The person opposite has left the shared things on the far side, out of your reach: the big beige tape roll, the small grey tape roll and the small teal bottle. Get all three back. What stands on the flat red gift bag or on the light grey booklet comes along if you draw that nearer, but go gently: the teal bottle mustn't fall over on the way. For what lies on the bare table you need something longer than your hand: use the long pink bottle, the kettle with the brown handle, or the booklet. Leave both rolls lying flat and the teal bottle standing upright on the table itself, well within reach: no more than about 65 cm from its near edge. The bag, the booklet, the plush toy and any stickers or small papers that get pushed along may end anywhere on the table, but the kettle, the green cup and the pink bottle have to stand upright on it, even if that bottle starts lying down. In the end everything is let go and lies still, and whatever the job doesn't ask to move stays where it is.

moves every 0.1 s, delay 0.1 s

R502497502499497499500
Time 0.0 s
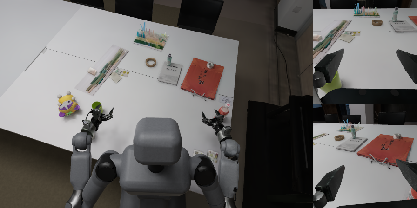C559 R595768402480526595598499521089e599776246 L426767406526528592596502472089e410777252

R504495503497495498500
R511490506495491495500e552469511
R513486508494487494500e565454516
R517487509492486491500
R518486510492486491500
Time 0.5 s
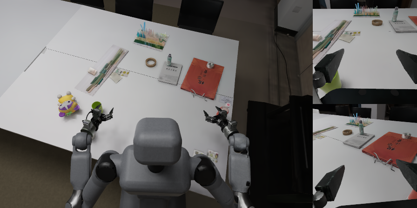C559 R597764404467534588593496537089e617764252 L426767406526528592596502472089e410777252

R518484511492485492500e552442529
R519484511492486493500e547437530
R519488510491486491500
R519488510491486491500
R521489509491487491500
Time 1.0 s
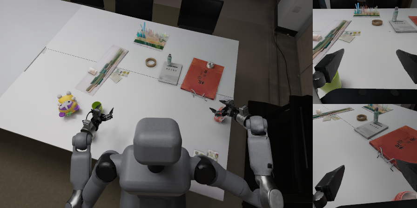C559 R603757408450551570578492561089e639740267 L426767406526528592596502472089e410777252

R522491507491489490500
R523495505490490489492
R523497504490491488492e510466534
R524499503490492488489
R522501502490492488493
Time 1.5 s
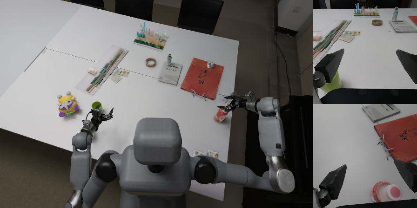C559 R614755409450572549563491577082e646722286 L426767406526528592596502472089e410777252

R522501502489491488492
R522500502489491488494
R521499503490492488492
R519500502492493489494
R519499499493495490500e493453516
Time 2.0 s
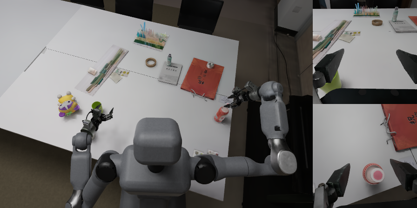C559 R623757410460587528549494587070e647709301 L426767406526528592596502472089e410777252

R521496499493496491495e491453514
R518497499495497492500
R513500499495497494500
R510501499496497495500e491474511
R509500500497498496500
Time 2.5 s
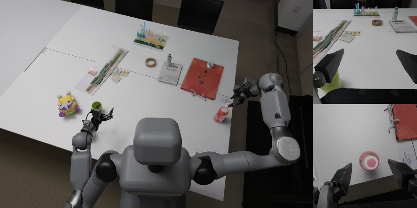C559 R629756409469594517541497591064e643692308 L426767406526528592596502472089e410777252

R509500500497498496500
R508500500496497495500
R505501499497498496500e490478509
R503501499e493485504
R504501499
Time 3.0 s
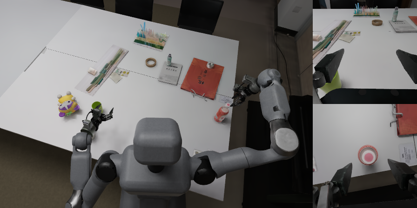C559 R632756409475596511537499593064e640683312 L426767406526528592596502472089e410777252

hold
hold
hold
R498509501
R496518501
R493529499
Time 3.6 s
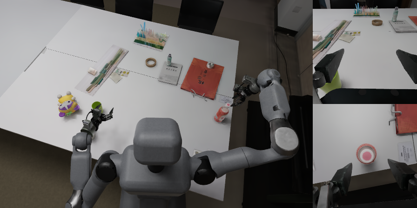C559 R632758410476596512537498593064e639682312 L426767406526528592596502472089e410777252

R492534499e498498504
R493529498e496493505
R497522497
R498510499499500500460
R498505498499500501460
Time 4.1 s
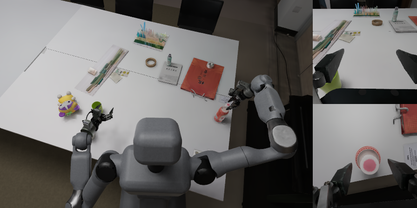C559 R630770410475596512538498593060e639682313 L426767406526528592596502472089e410777252

R499502499500500500460
R500501499500500500464
R500501499500500500470
R500501499500500500470
R500501499500500500470
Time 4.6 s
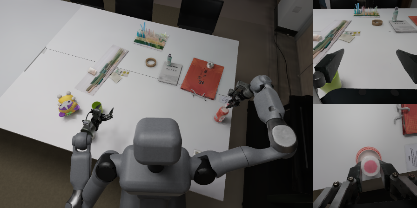C559 R629770410475596511537499593030e638682314 L426767406526528592596502472089e410777252

R498491501
R496480504
R494472507e489479507
R494469510e487476507
R499480506
R502491503
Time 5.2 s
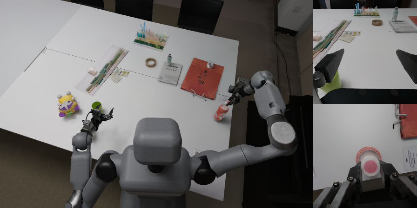C559 R627762411475596511538500593030e636676315 L426767406526528592596502472089e410777252

R500496502
R499496503
R499496503
R499496503
R499497502
R499497502
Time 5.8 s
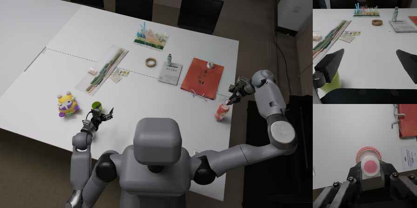C559 R627761412475596511538499593030e635675315 L426767406526528592596502472089e410777252

R500498501
hold
hold
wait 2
R491500506501499500490
R482499512503498500490
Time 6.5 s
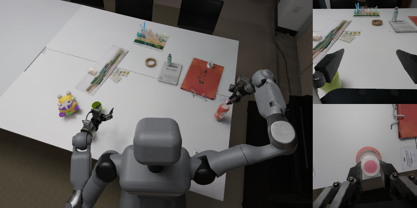C559 R627761412475596512537499593030e635675316 L426767406526528592596502472089e410777252

R473499517504497500490
R469499518504497499490e491489509
R468500519505496499490e490488510
R469500518505496499490
R469501518504496499490
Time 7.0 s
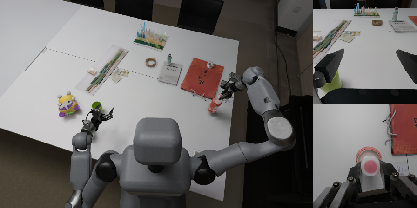C559 R614759422475595519533490594030e632672319 L426767406526528592596502472089e410777252

R467500519505496499490
R477501513503497499490
R478501512503498500490
R474501516504498500490
R467499520505496500490
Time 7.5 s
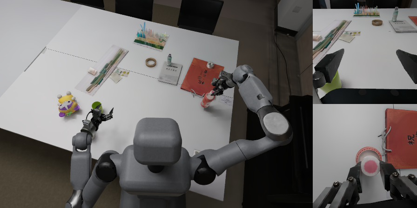C559 R601759430474593525528483594030e629670323 L426767406526528592596502472089e410777252

R477500513503497499490
R478501513503497499490
R474501517505497499490
R467500520506497500490
R477501513503498500490
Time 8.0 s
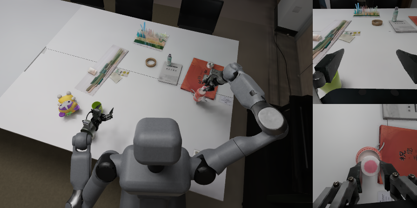C559 R588758439474591531523474594030e625668329 L426767406526528592596502472089e410777252

R478502513503497499490
R475502519505497499490
R469500522506496500490e493504517
R478501513503497500490e496504512
R479502515503498500490
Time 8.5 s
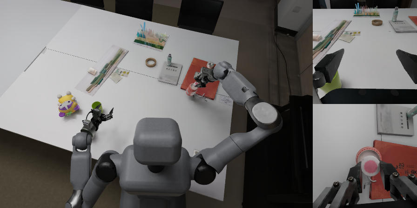C559 R575757446472589537518467593030e621668335 L426767406526528592596502472089e410777252

R476502522505498499490
R470502524506496499490
R479502515504497499490
R480502517504498500490
R477503522506497500490
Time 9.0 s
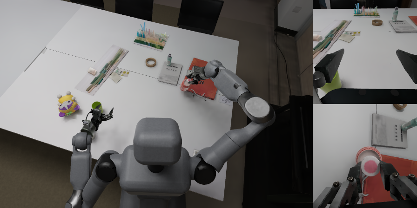C559 R564758455471586542513460591030e616668342 L426767406526528592596502472089e410777252

R471503525507496499490
R480503516504497499490
R481503518504497500490
R478504524506497500490
R473504527507497499490
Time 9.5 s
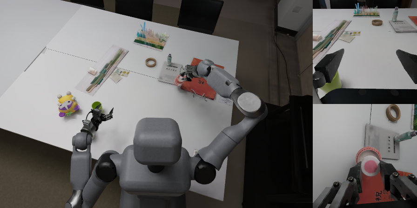C559 R552759465469582548508452587030e611670350 L426767406526528592596502472089e410777252

R481504517504497499490
R482504519504497500490e492510514
R480504525506497500490e489513517
R473505528507497500490
R481504518505497499490
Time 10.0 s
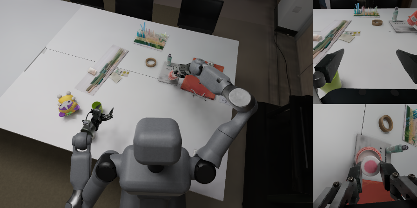C559 R541761476467578554503444583030e604673358 L426767406526528592596502472089e410777252

R483505519505497499490
R481505526506497500490
R475506530507497500490
R483505520505498500490
R484505520505497499490
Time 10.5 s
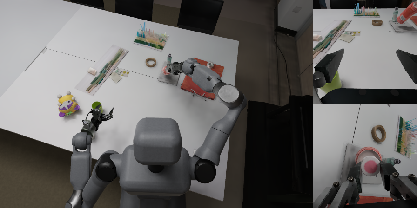C559 R530764486464573558498437578030e596678366 L426767406526528592596502472089e410777252

R481506526507497499490
R475506530508497500490
R482505519504497500490
R484505520504497499490
R482504527507497499490
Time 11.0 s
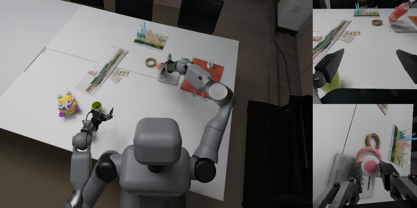C559 R520766496461568562493431572030e587684372 L426767406526528592596502472089e410777252

R476506530508497500490e480526516
R483506520505498500490e488521511
R485505519504499501490
R486502520505498500490
R485502520505498500490
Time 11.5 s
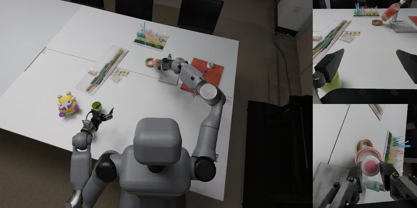C559 R511769506459563566489425565030e579693378 L426767406526528592596502472089e410777252

R488503517504498500490
R492502515504499500490
R496500510503500500490e497513503
R496500508503500500490e499513503
R496500508
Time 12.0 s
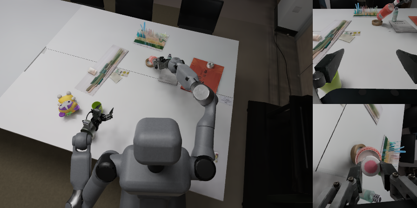C559 R505771512457559568487421560030e572699380 L426767406526528592596502472089e410777252

R498500509502500501490
R496499508
R496500507502499500490
R496500507
R498500506
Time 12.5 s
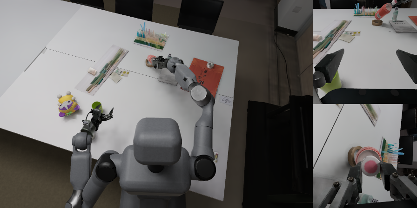C559 R503771515455558568487420559030e570703381 L426767406526528592596502472089e410777252

R500499504e502507501
R502499502e505505500
R502498502
R504499502
R503499502
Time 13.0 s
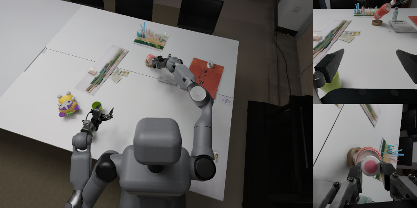C559 R502771515455558568486420558030e569705382 L426767406526528592596502472089e410777252

R503499502
R502500501
hold
hold
hold
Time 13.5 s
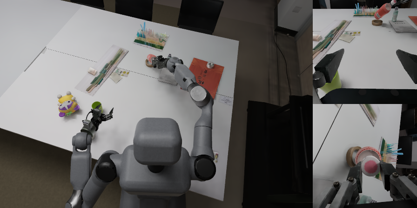C559 R502771516456557569487420558030e569706382 L426767406526528592596502472089e410777252

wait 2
R499508501501500500490
R499516503
R500524503501500500490
R499526503
R497523499
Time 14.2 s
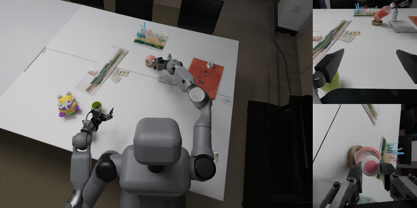C559 R503777517456556570487418557030e569709382 L426767406526528592596502472089e410777252

R495518496499500499490
R491505488496500498490
R487498480493499498490e507490499
R483492471491499498490e511484498
R481492466489500499490
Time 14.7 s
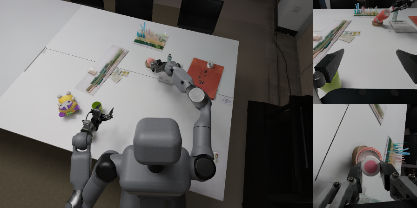C559 R500780513458560568486422561030e569709382 L426767406526528592596502472089e410777252

R483494473492499499490
R483495473493499498490
R485495469492500498490
R485492469492500498490
R483493468493499499490e508490497
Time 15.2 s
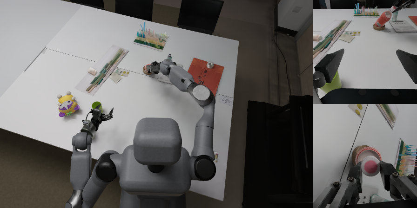C559 R494777499461571559485432572030e572701381 L426767406526528592596502472089e410777252

R484493466494500499490e509491497
R484494468494500500490
R484495466495499499490
R485496464496499499490
R487496467497499499490
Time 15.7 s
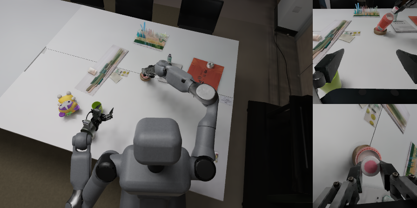C559 R487775484463577552484439578030e575696379 L426767406526528592596502472089e410777252

R487497466498500500490
R488498464e513495496
R489499465
R488499465498499500490
R488498464
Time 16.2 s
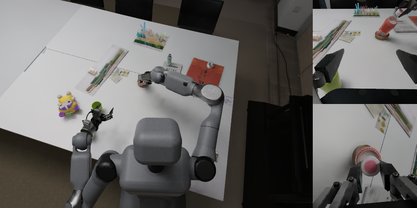C559 R483774468464578551485441580030e580692377 L426767406526528592596502472089e410777252

R488498466
R488499465
R489499463499500500490e500483494
R489499465e497479494
R492499471
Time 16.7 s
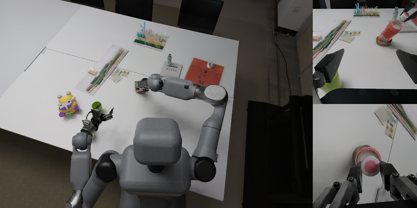C559 R478774451464579550487443581030e583689375 L426767406526528592596502472089e410777252

R494501477
R494501479e494484495
R495500483499500500490e491479494
R497499488
R498500493
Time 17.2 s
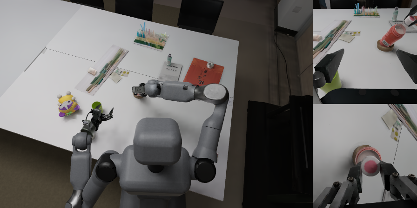C559 R475774442464579550487443581030e581681373 L426767406526528592596502472089e410777252

R498501493e491483495
R498501491e488479493
R499500491
R499501492
R498501492e490485494
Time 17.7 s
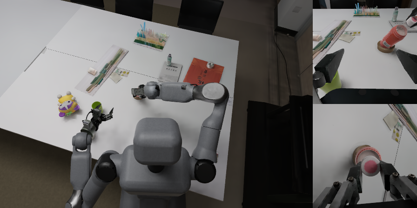C559 R475773438464579550487443581030e578675371 L426767406526528592596502472089e410777252

R498501493e487481493
R500500497
hold
hold
hold
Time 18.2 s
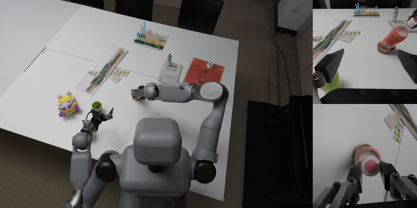C559 R474773437464579550486443581030e575671369 L426767406526528592596502472089e410777252

hold
R499495505499500499490
R498490510
R498477512499500500490
R500468509e492476486
R501468499494503499490e489473483
R503474491488505498490
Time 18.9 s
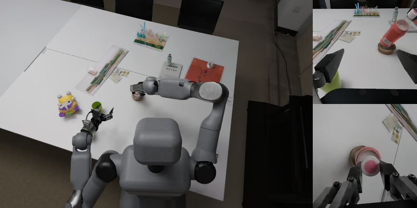C559 R474766438465582545486448584030e572666366 L426767406526528592596502472089e410777252

R503484487485506498490
R502488487484506499490
R502492485483506499490
R502493485483506499490e481493496
R503494486483506499490e479493496
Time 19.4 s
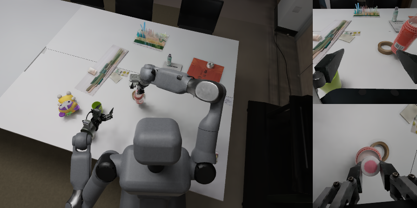C559 R475760429472593522492475597030e567661363 L426767406526528592596502472089e410777252

R504495487484506498490
R504506493489505499490
R501516497494503500490
R502521495495502500490
R501518496496501500490
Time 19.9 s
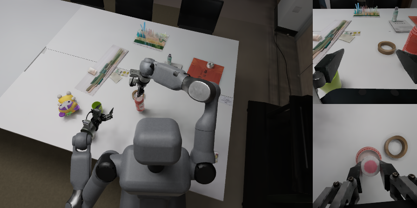C559 R476762424474597505499495600030e560661364 L426767406526528592596502472089e410777252

R501514498e493502502
R500512499e493500500
R501509499
R501508499
R500509498
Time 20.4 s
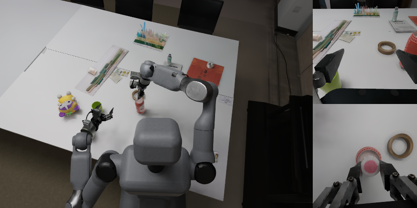C559 R477768423475597504500496600030e559662365 L426767406526528592596502472089e410777252

R500510497
R500508497
R500505497499500500532
R500503497499500500532
R500503497499500500529
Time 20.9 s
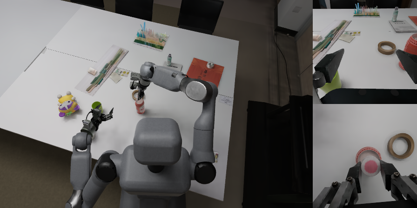C559 R477770424474597504500496600041e559663366 L426767406526528592596502472089e410777252

R500503496499500500512
R500503496
R500503498
R500502499
hold
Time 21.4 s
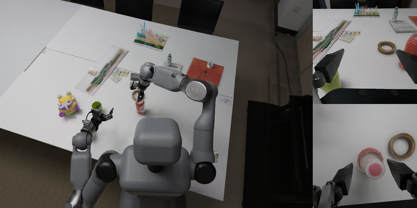C559 R476770423474597503499496600062e559663366 L426767406526528592596502472089e410777252

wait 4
R503489499
R506479499
R516472512502506502500
R524473522504511504500
R528484528506513505494
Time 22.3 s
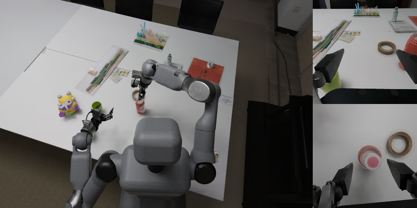C559 R480764425473596505504496600062e562661364 L426767406526528592596502472089e410777252

R528495528506514506494
R522501520503511505495e516495493
R522502519503511505495e511494493
R526502526506513504500
R524502522504511503500
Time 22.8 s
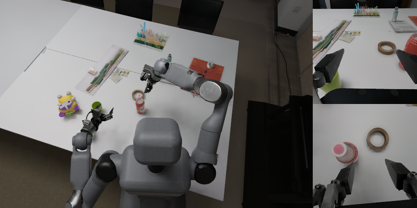C559 R491761438466592520527489596054e573659361 L426767406526528592596502472089e410777252

R521505521504511504500
R522508524505513506500e511501498
R520508519503511505500e506498497
R523510521503511503490
R521511526505513505490
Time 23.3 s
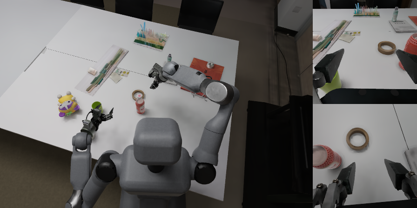C559 R500764449464587534547486587052e579660360 L426767406526528592596502472089e410777252

R520513521504511504493
R518517518503510504491
R518518523504512506492
R518519520503512505494e506512506
R518521519503511504491e504513507
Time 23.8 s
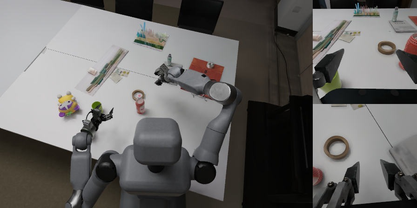C559 R509770461465580548566485574037e585666363 L426767406526528592596502472089e410777252

R517521522504512504493
R517522520503511505495
R518522522504511505491
R519522525504513505492
R517522521503512505494
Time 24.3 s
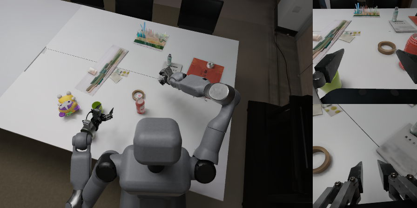C559 R516780473469573561580486558026e587674367 L426767406526528592596502472089e410777252

R516521522504511505492e509528510
R518521524505512505493e509531510
R517521521504512505495
R516521521503512505492
R516521524504512506493
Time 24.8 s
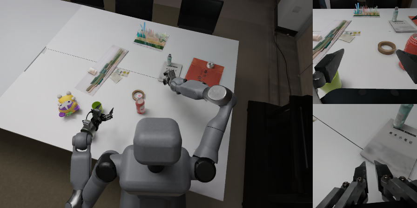C559 R524790484477566571592490539016e589687373 L426767406526528592596502472089e410777252

R515520523504511505495
R513519518503510504495
R510515517503509504500
R509513514503507503500e500523505
R508510512502505502500e501520503
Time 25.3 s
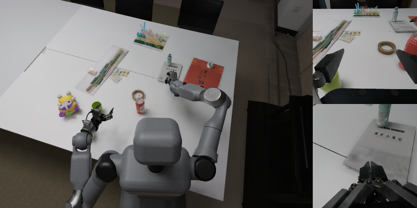C559 R531798494485560579598496521004e588698376 L426767406526528592596502472089e410777252

R506508509501505502500
R506503507501504501500
R503503505501502501496
R503503506502502502500
R504504506502503502500
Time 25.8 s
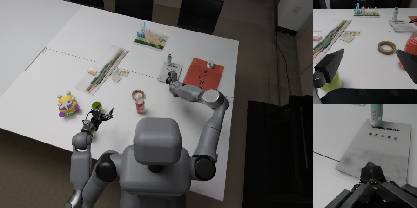C559 R534802498489558581599498515000e587704378 L426767406526528592596502472089e410777252

R503505505501503501500
R502504506501503501500
R502502505
R501501503
Re503505499
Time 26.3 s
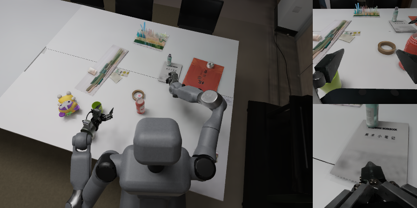C559 R535804500491556582599499511000e586707378 L426767406526528592596502472089e410777252

Re503504499
hold
R503499500
R503499500
R502499500
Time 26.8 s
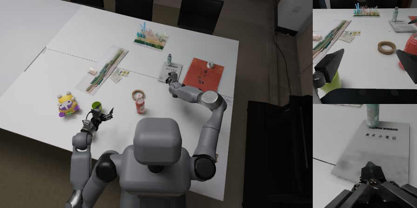C559 R535804500491556582599500511000e587708378 L426767406526528592596502472089e410777252

hold
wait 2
R499505504
R499510508
R497518512
R496523514
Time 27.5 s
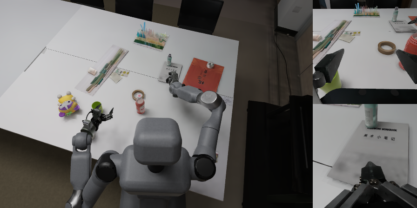C559 R535806502491556582599500511000e585711379 L426767406526528592596502472089e410777252

R497522512
R498519509
R498516505
R498515502e497516500
R498514500e499515499
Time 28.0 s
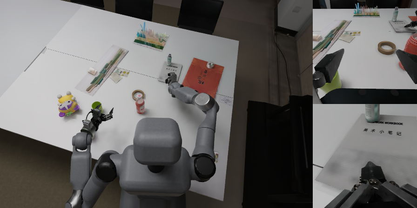C559 R534814507491556582599499511000e580719380 L426767406526528592596502472089e410777252

R499514498
R498512489
R495512480497500500500
R491512469495500500500
R487512463495499500500
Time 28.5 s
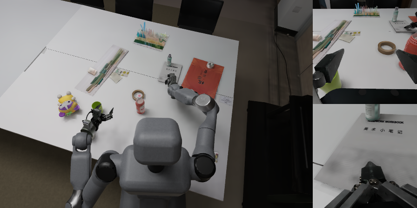C559 R534815505492555583600500510000e581720380 L426767406526528592596502472089e410777252

R484512459495498500500
R484512458495498500500
R484512458495498499500
R484512457494498499500
R485512457494498500500e511498496
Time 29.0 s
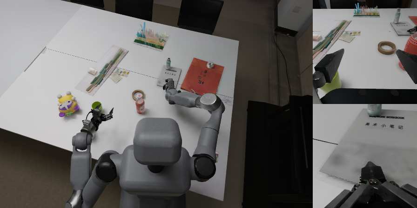C559 R529815490493558581600499509000e587715378 L426767406526528592596502472089e410777252

R485512457495499500500e512500496
R485512457495499500500
R484512456494498500500
R484512456494498500500
R485512456494499500500
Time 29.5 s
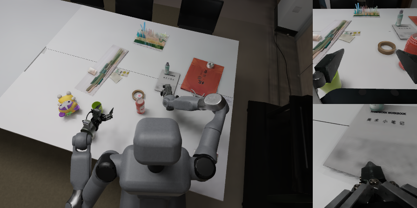C559 R525815474493562578600499509000e592712377 L426767406526528592596502472089e410777252

R488503464495498500500
R490493471496498500500
R496481487497499500514
R499469503499499500506
R503464523500500500519
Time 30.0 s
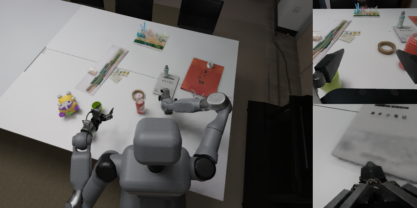C559 R521811461492567574599499511004e594707375 L426767406526528592596502472089e410777252

R504467532499500500515
R507466543500500500533e499492499
R506465548500499500525e495494501
R506468545499500501533
R506471542499500501522
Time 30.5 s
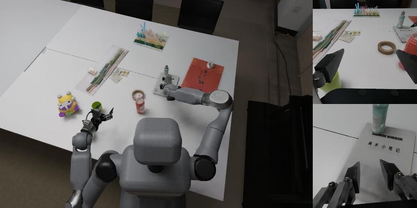C559 R523796478491569572599499513041e594701375 L426767406526528592596502472089e410777252

R504476534500500500524
R505479529500500500515
R501485521500500500515
R502488517500501500508
R499495508500500501505
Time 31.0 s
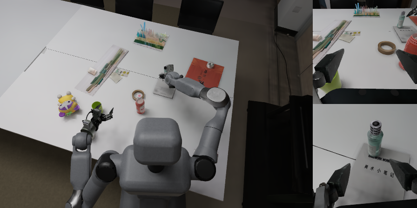C559 R526787492491570571599499513072e589699376 L426767406526528592596502472089e410777252

R499497503
R499499501
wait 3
R502502508
R504505515501502500500
R508512524502503499500
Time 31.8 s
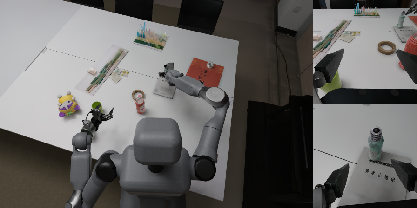C559 R526785496491569572599500513075e587699377 L426767406526528592596502472089e410777252

R508517529502503500500
R509514522501503500500
R506517520
R501522524500501499500
R501526524e474532508
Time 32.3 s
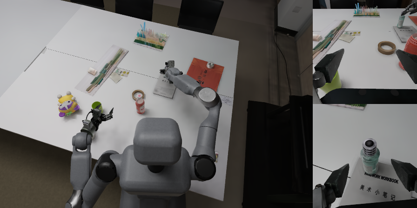C559 R528791508493567574600500509075e579707380 L426767406526528592596502472089e410777252

R501525520e475532506
R499520515
R498516512
R499509506500500500460
R501505501500500500460
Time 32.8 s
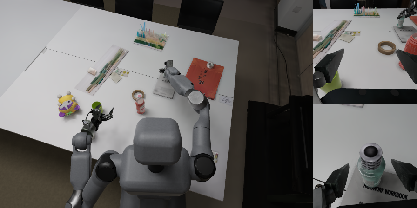C559 R528799516494567574600500509070e568718382 L426767406526528592596502472089e410777252

R501503500500500500460
R501502500500500500460
R501502499500500500460
R500503499500500500460
R500502499499500499460
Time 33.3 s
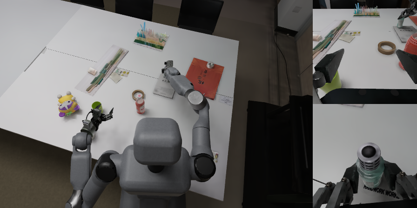C559 R528800517493567574600500509041e568719382 L426767406526528592596502472089e410777252

R500494496
R500486493
R499481492
R499476494
R498483497
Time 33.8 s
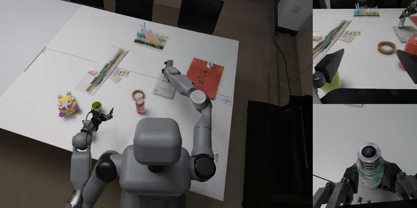C559 R528796514495568573600499509041e571715382 L426767406526528592596502472089e410777252

R498490500
R499496501
R500496501
R500496501
R500496501
R500498501
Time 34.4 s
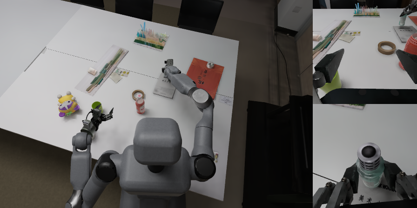C559 R528793513494568573600499509041e573713382 L426767406526528592596502472089e410777252

hold
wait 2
R498500490
R496500480
R492501469
R490501463500499501490
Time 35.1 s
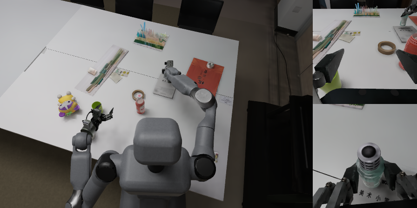C559 R528793509495567574600499508041e578711381 L426767406526528592596502472089e410777252

R489501462
R490501461
R489501461e524498491
R490501461e522500491
R491501473
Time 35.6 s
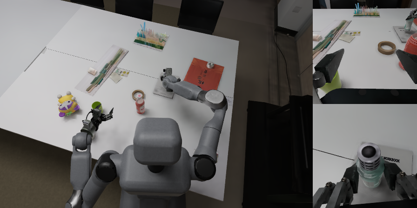C559 R525793491495567574600499508041e590707377 L426767406526528592596502472089e410777252

R492503472
R493500469501500500490
R490501462
R491502472
R493502473
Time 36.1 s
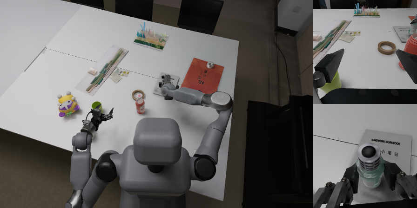C559 R521793476494567574600500508041e596706374 L426767406526528592596502472089e410777252

R495501468
R492502461
R493502473
R494502473500499501490
R495501468
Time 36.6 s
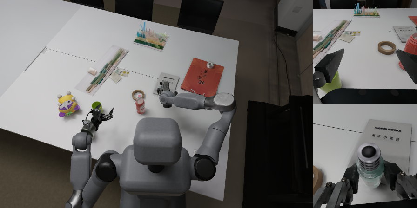C559 R519793462494566575600500508041e599705373 L426767406526528592596502472089e410777252

R492503461
R493502473
R495507479
R497511482
R496515480
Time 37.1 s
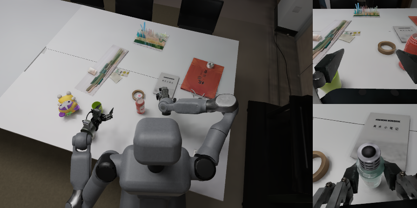C559 R517794449493566575600501508041e602705371 L426767406526528592596502472089e410777252

R497512486
R497512493
R498513497
R499514498
R499512498
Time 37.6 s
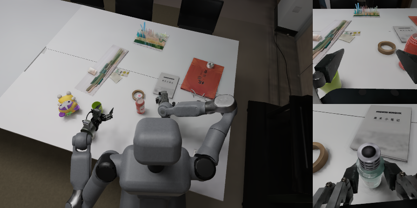C559 R516799445493566575600501508041e601707372 L426767406526528592596502472089e410777252

R499510499
R499507499
R499507499
R499508499
R499509498
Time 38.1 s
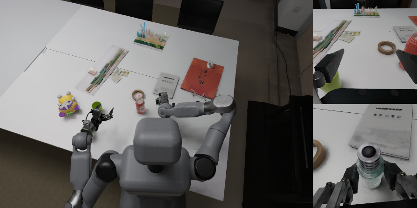C559 R516802445494566575600501508041e600709373 L426767406526528592596502472089e410777252

R499506499500499499535
R499505498500499499535
R499505498500499500532
R499504498499500500514
R500504497
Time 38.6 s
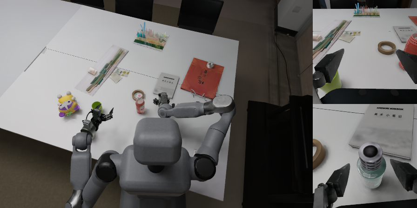C559 R516803445493565575600501508073e600709373 L426767406526528592596502472089e410777252

R500503498
R499502498
R499501499
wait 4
R501494493
R501487486
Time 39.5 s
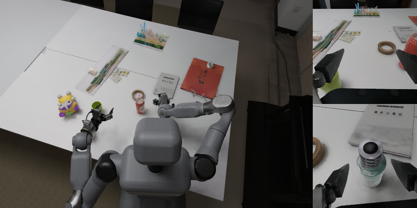C559 R516804444494566575600501508074e600709373 L426767406526528592596502472089e410777252

R501475474
R503466467
R513470471500501501500
R523477480499503501500
R528483487499504501500
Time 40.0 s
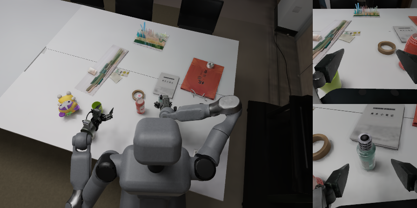C559 R520794432495567574600501507074e606704368 L426767406526528592596502472089e410777252

R530488492499505501494
R536493496498506500494
R539496498498506500495
R524497500499504500500
R524499502498504501495
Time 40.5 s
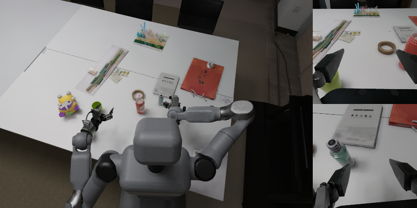C559 R536790429501569572600501498069e618701359 L426767406526528592596502472089e410777252

R531500504498505501495
R541499507498507500500
R539502510498507500494
R538502514498507501495
R538504515498506501500
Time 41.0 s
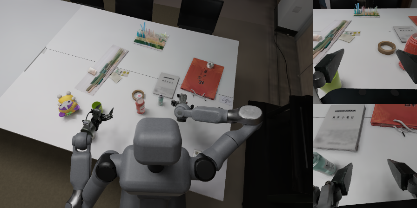C559 R551791432506573568599502489062e625701351 L426767406526528592596502472089e410777252

R524501510499504500500
R524503510499505500495
R529504513498505500495
R538505516498506500500
R524502510499504500500
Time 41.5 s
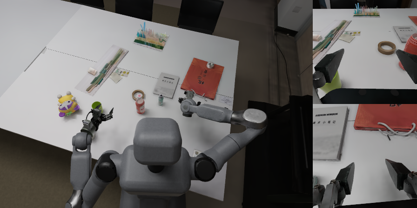C559 R564793438511575565598501482056e629702347 L426767406526528592596502472089e410777252

R524503510499505500495
R529504513498505501495
R537505516498506501500
R525503510499505500500
R524504510498505500495
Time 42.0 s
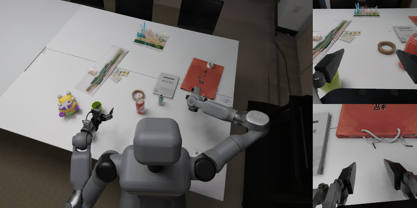C559 R578795444516577562597501474051e631702344 L426767406526528592596502472089e410777252

R529506512498505500495
R536505516498506500500
R524504509498504500500
R521503508499504500495
R520504508499503500495
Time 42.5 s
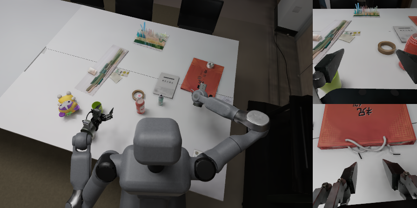C559 R589797449520579558594500467046e632703344 L426767406526528592596502472089e410777252

R522504509499504500500
R519504507499503500500
R515503505499502500500
R510502503
R508502503499502500500
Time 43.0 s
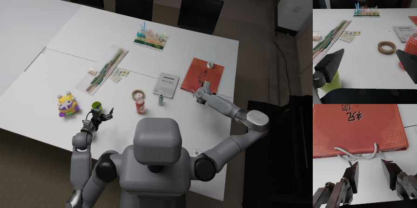C559 R597798453522580556593500463041e632703344 L426767406526528592596502472089e410777252

R508503502
R508502503
R507502503500501500500
R508502503500502500500
R507501502
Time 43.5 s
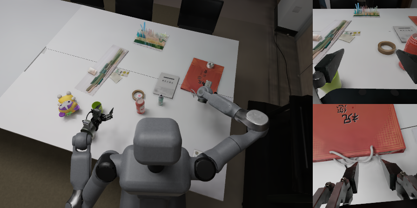C559 R601799454524581554592499461041e631703344 L426767406526528592596502472089e410777252

R504501502
hold
hold
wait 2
R502506503
R505511506499499500500
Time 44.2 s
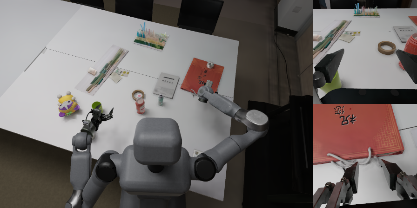C559 R602800455524581554592500460041e631704345 L426767406526528592596502472089e410777252

R508518509
R509520511500499500500
R508519509
R507515507
R505512507
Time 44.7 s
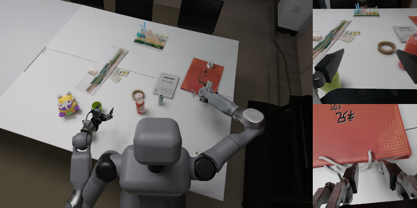C559 R605808459522581554592500462041e629706348 L426767406526528592596502472089e410777252

R504509506
R504507505
R502504504
R502504504
R502505504
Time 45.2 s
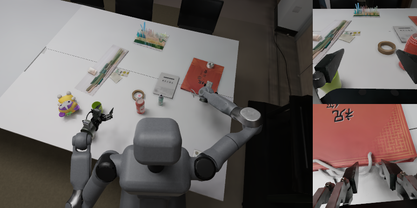C559 R606811462522581554592500462041e628708350 L426767406526528592596502472089e410777252

R503506504
R502506504
R502503503500500500460
R501501501500500500460
R501499500500500500469
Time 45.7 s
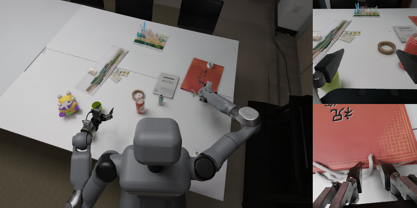C559 R606814463522581554592500462021e627709351 L426767406526528592596502472089e410777252

R500499500500500500489
R501499500500500500494
R501500500500500500494
R500500500500500500494
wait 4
R498499495
R496498489
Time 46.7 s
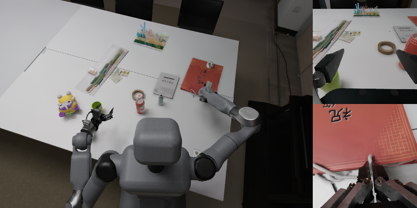C559 R606814463522581554592500462007e627709351 L426767406526528592596502472089e410777252

R494497480
R493497475
R490498470
R488498466
R492498478
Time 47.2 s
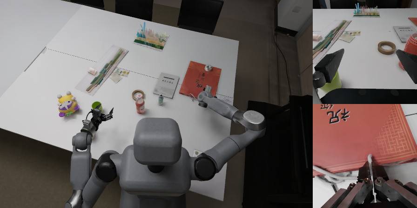C559 R603813451523581553592499462007e631708345 L426767406526528592596502472089e410777252

R492499478
R491498472
R492500477
R491500476
R491498471
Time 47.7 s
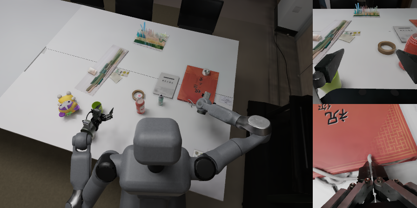C559 R599813439522582553592499462006e636708338 L426767406526528592596502472089e410777252

R492500477
R492499477
R491498472
R492500476
R491500476
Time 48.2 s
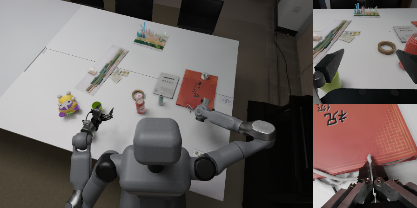C559 R596813426522582553592499462006e639708332 L426767406526528592596502472089e410777252

R491498472
R492500476
R492500479
R494499479
R492500477
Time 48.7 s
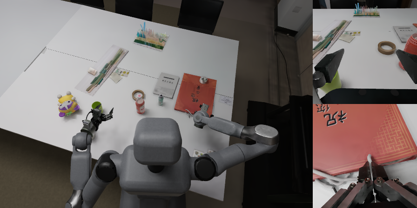C559 R592813415523581554592500462006e641709327 L426767406526528592596502472089e410777252

R494501481
R495501484
R496502487
R497502489
R498501492
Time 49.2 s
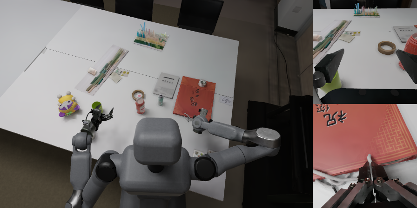C559 R590813408522581554593500462006e642710324 L426767406526528592596502472089e410777252

R498501492
R498502492
R498502491
R499502493
R500501496500501500530
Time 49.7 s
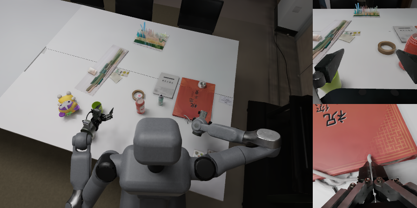C559 R589813404522581554593500462006e643710323 L426767406526528592596502472089e410777252

R500500498500501500530
R500500499500500500525
R500500499500500500509
hold
hold
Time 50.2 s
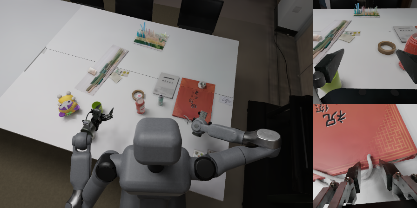C559 R589813403522581554592500462035e643710323 L426767406526528592596502472089e410777252

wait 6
R500491501
R500481502
R501469516
R504463529502499500500
R507472540504499499512
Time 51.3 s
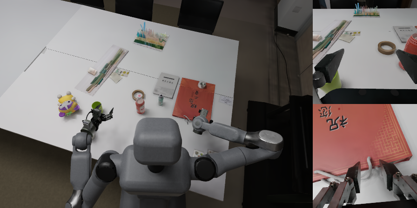C559 R589807405522582552593499462035e643709321 L426767406526528592596502472089e410777252

R508486541504499499512
R507495539502498500509
R508496539501499500511
R508496540501499499509
R507497540502499499506
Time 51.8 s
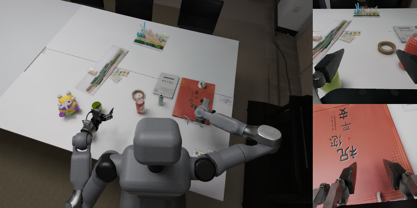C559 R593801424522580556593500464051e641707327 L426767406526528592596502472089e410777252

R507499539502499499510
R508499538501499500508
R507499539501499500506
R508498539501499499510
R507499538501498499509
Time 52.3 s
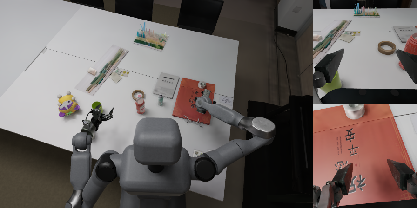C559 R596801442521578558594500466063e636705336 L426767406526528592596502472089e410777252

R507498539502499500506
R508499539502499499510
R507499539501499499508
R507499538501499499506
R504498524
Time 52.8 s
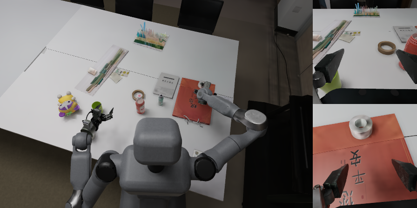C559 R599801461521577560595499469077e630705346 L426767406526528592596502472089e410777252

R504499520501499500507
R502499522501499500507
R504498523501500500506
R501498519
R502499515
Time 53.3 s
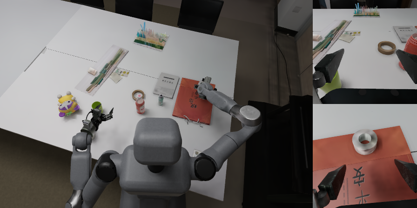C559 R602801471520576562595499469085e626706352 L426767406526528592596502472089e410777252

R500499511
R499499509500499500500
R499499508
R499499509
R499499509
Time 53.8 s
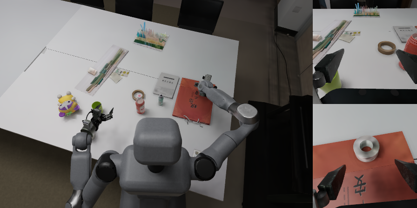C559 R603801476520576562595499470085e624706354 L426767406526528592596502472089e410777252

R499499509
R499499508
R499499505
R497499502
R497499501
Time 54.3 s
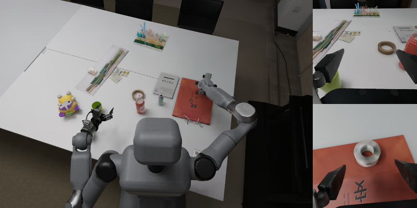C559 R603801479520576562595499470085e622707356 L426767406526528592596502472089e410777252

R497499501
R497499501
R497499501
R498499501
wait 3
R501505505
R502511509
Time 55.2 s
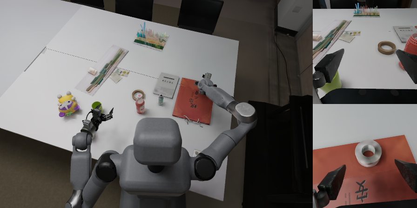C559 R603801479520576562595500470085e622707357 L426767406526528592596502472089e410777252

R505521514
R508526518501500499500
R509525518
R509523514
R507517512
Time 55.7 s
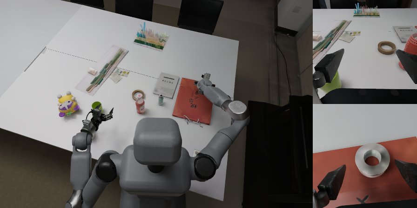C559 R604810487519575563596500471085e616712362 L426767406526528592596502472089e410777252

R506515509
R504509504499500499460
R503504500499500499460
R502501500500500500460
R502501500500500500460
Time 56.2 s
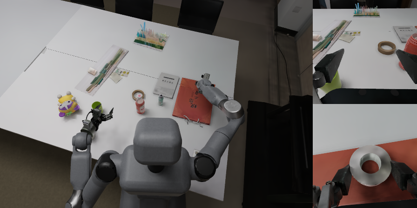C559 R605814490520576563596500470062e613715365 L426767406526528592596502472089e410777252

R502501500500500500460
R502501499500500500460
R502491496
R503482493
R503476494
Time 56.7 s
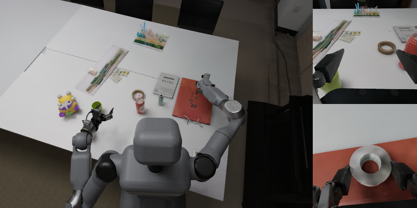C559 R605813489519576562596500471062e614715364 L426767406526528592596502472089e410777252

R502475495
R501484497
R500492499
hold
hold
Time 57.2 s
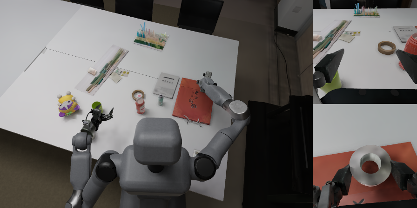C559 R606807487519576562596500471062e617711361 L426767406526528592596502472089e410777252

R501498501
R501498501
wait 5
R504500491
R507500482
R511501471500502499490
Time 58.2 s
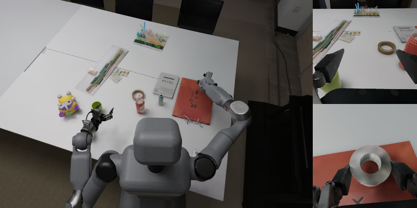C559 R607806485519576563596500470062e619710359 L426767406526528592596502472089e410777252

R511502465
R509502466
R510502466499501500490
R511502465500502500490
R510502464
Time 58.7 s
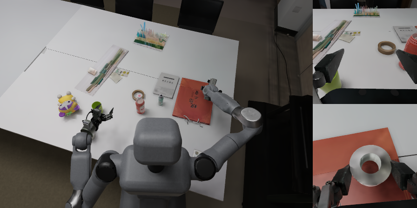C559 R613806470522575562594500467062e629708348 L426767406526528592596502472089e410777252

R506502476
R506501476499501500490
R509500471500502500490
R512502463
R507503475
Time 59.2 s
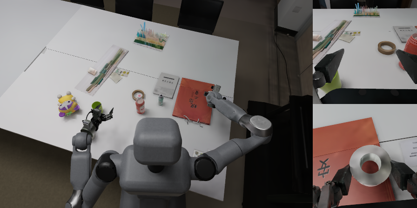C559 R619806456523575562594500465062e637708336 L426767406526528592596502472089e410777252

R506502476499501500490
R508500471500502500490
R512502464
R507503476
R507502476500501500490
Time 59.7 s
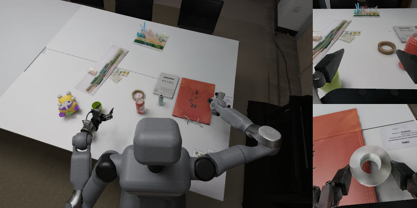C559 R624807442525575561593500462062e642709323 L426767406526528592596502472089e410777252

R508500471500502500490
R511503463
R506502476
R506502475499501500490
R508500471
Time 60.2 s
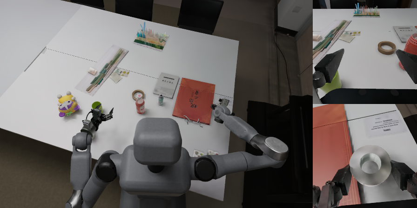C559 R628807429526575560592500460062e646711310 L426767406526528592596502472089e410777252

R511502465500502500490
R506503476
R503508482
R503511485
R505515482499501500490
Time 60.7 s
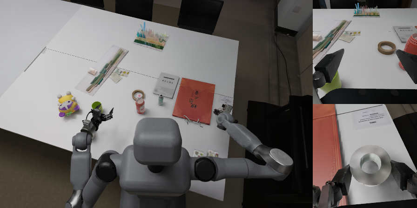C559 R633808418528575560591500458062e647714298 L426767406526528592596502472089e410777252

R502512487
R500511494
R499511498
R499512498
R499511499
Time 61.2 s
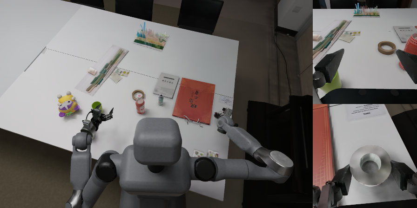C559 R634812414528575560590500457062e647715295 L426767406526528592596502472089e410777252

R499509499
R499509499
R499510499
R499509499
R499505498499500500527
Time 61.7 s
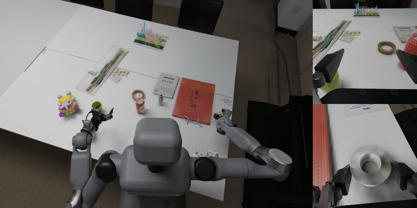C559 R634816415528575560590500457062e647714298 L426767406526528592596502472089e410777252

R499504498499500500527
R499503498499499500524
R499503498499499500509
R499503499
R500502499
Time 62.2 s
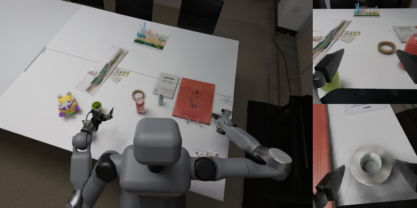C559 R634817414528576559591500458088e647714298 L426767406526528592596502472089e410777252

hold
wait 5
R498492496
R496483492
R494466489503500500500
R492454488504499499500
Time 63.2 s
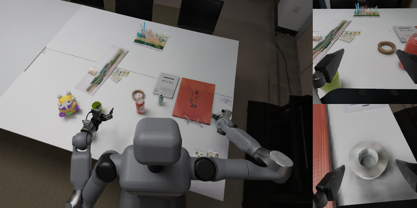C559 R633813411528576558591499458088e647716293 L426767406526528592596502472089e410777252

R491446487506498499500
R492442490508497498500
R494444490509497498500
R494447490508497498500
R496459492506498498500
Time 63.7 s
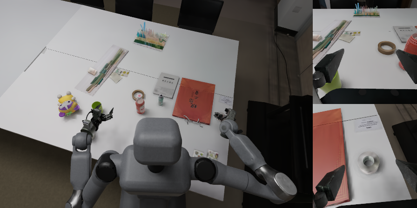C559 R630790404527570566593499463088e644722273 L426767406526528592596502472089e410777252

R498469496505499498500
R499483498503500499500
R500492500
R500497501
R500497501
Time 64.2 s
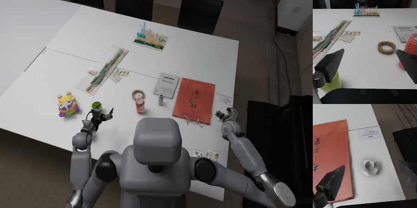C559 R629780403527566570593499464088e642725266 L426767406526528592596502472089e410777252

R500498501
R500498501
R500498500
hold
hold
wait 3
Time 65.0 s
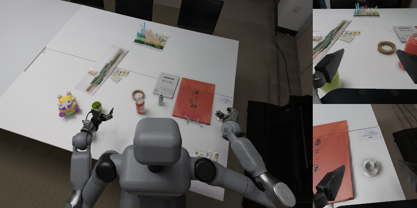C559 R629780403528566570593500464088e642725266 L426767406526528592596502472089e410777252

hold
hold
hold
hold
hold
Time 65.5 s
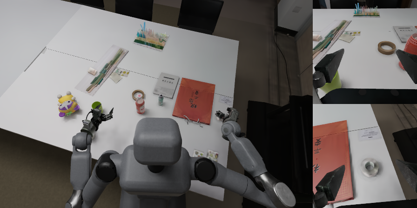C559 R629780403528566570593500464088e642725266 L426767406526528592596502472089e410777252

hold
hold
hold
hold
hold
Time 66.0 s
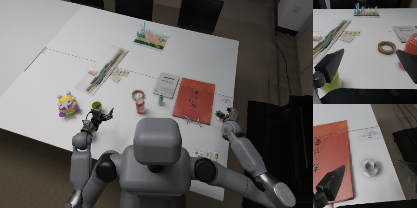C559 R629780403528566570593500464088e642725266 L426767406526528592596502472089e410777252

done
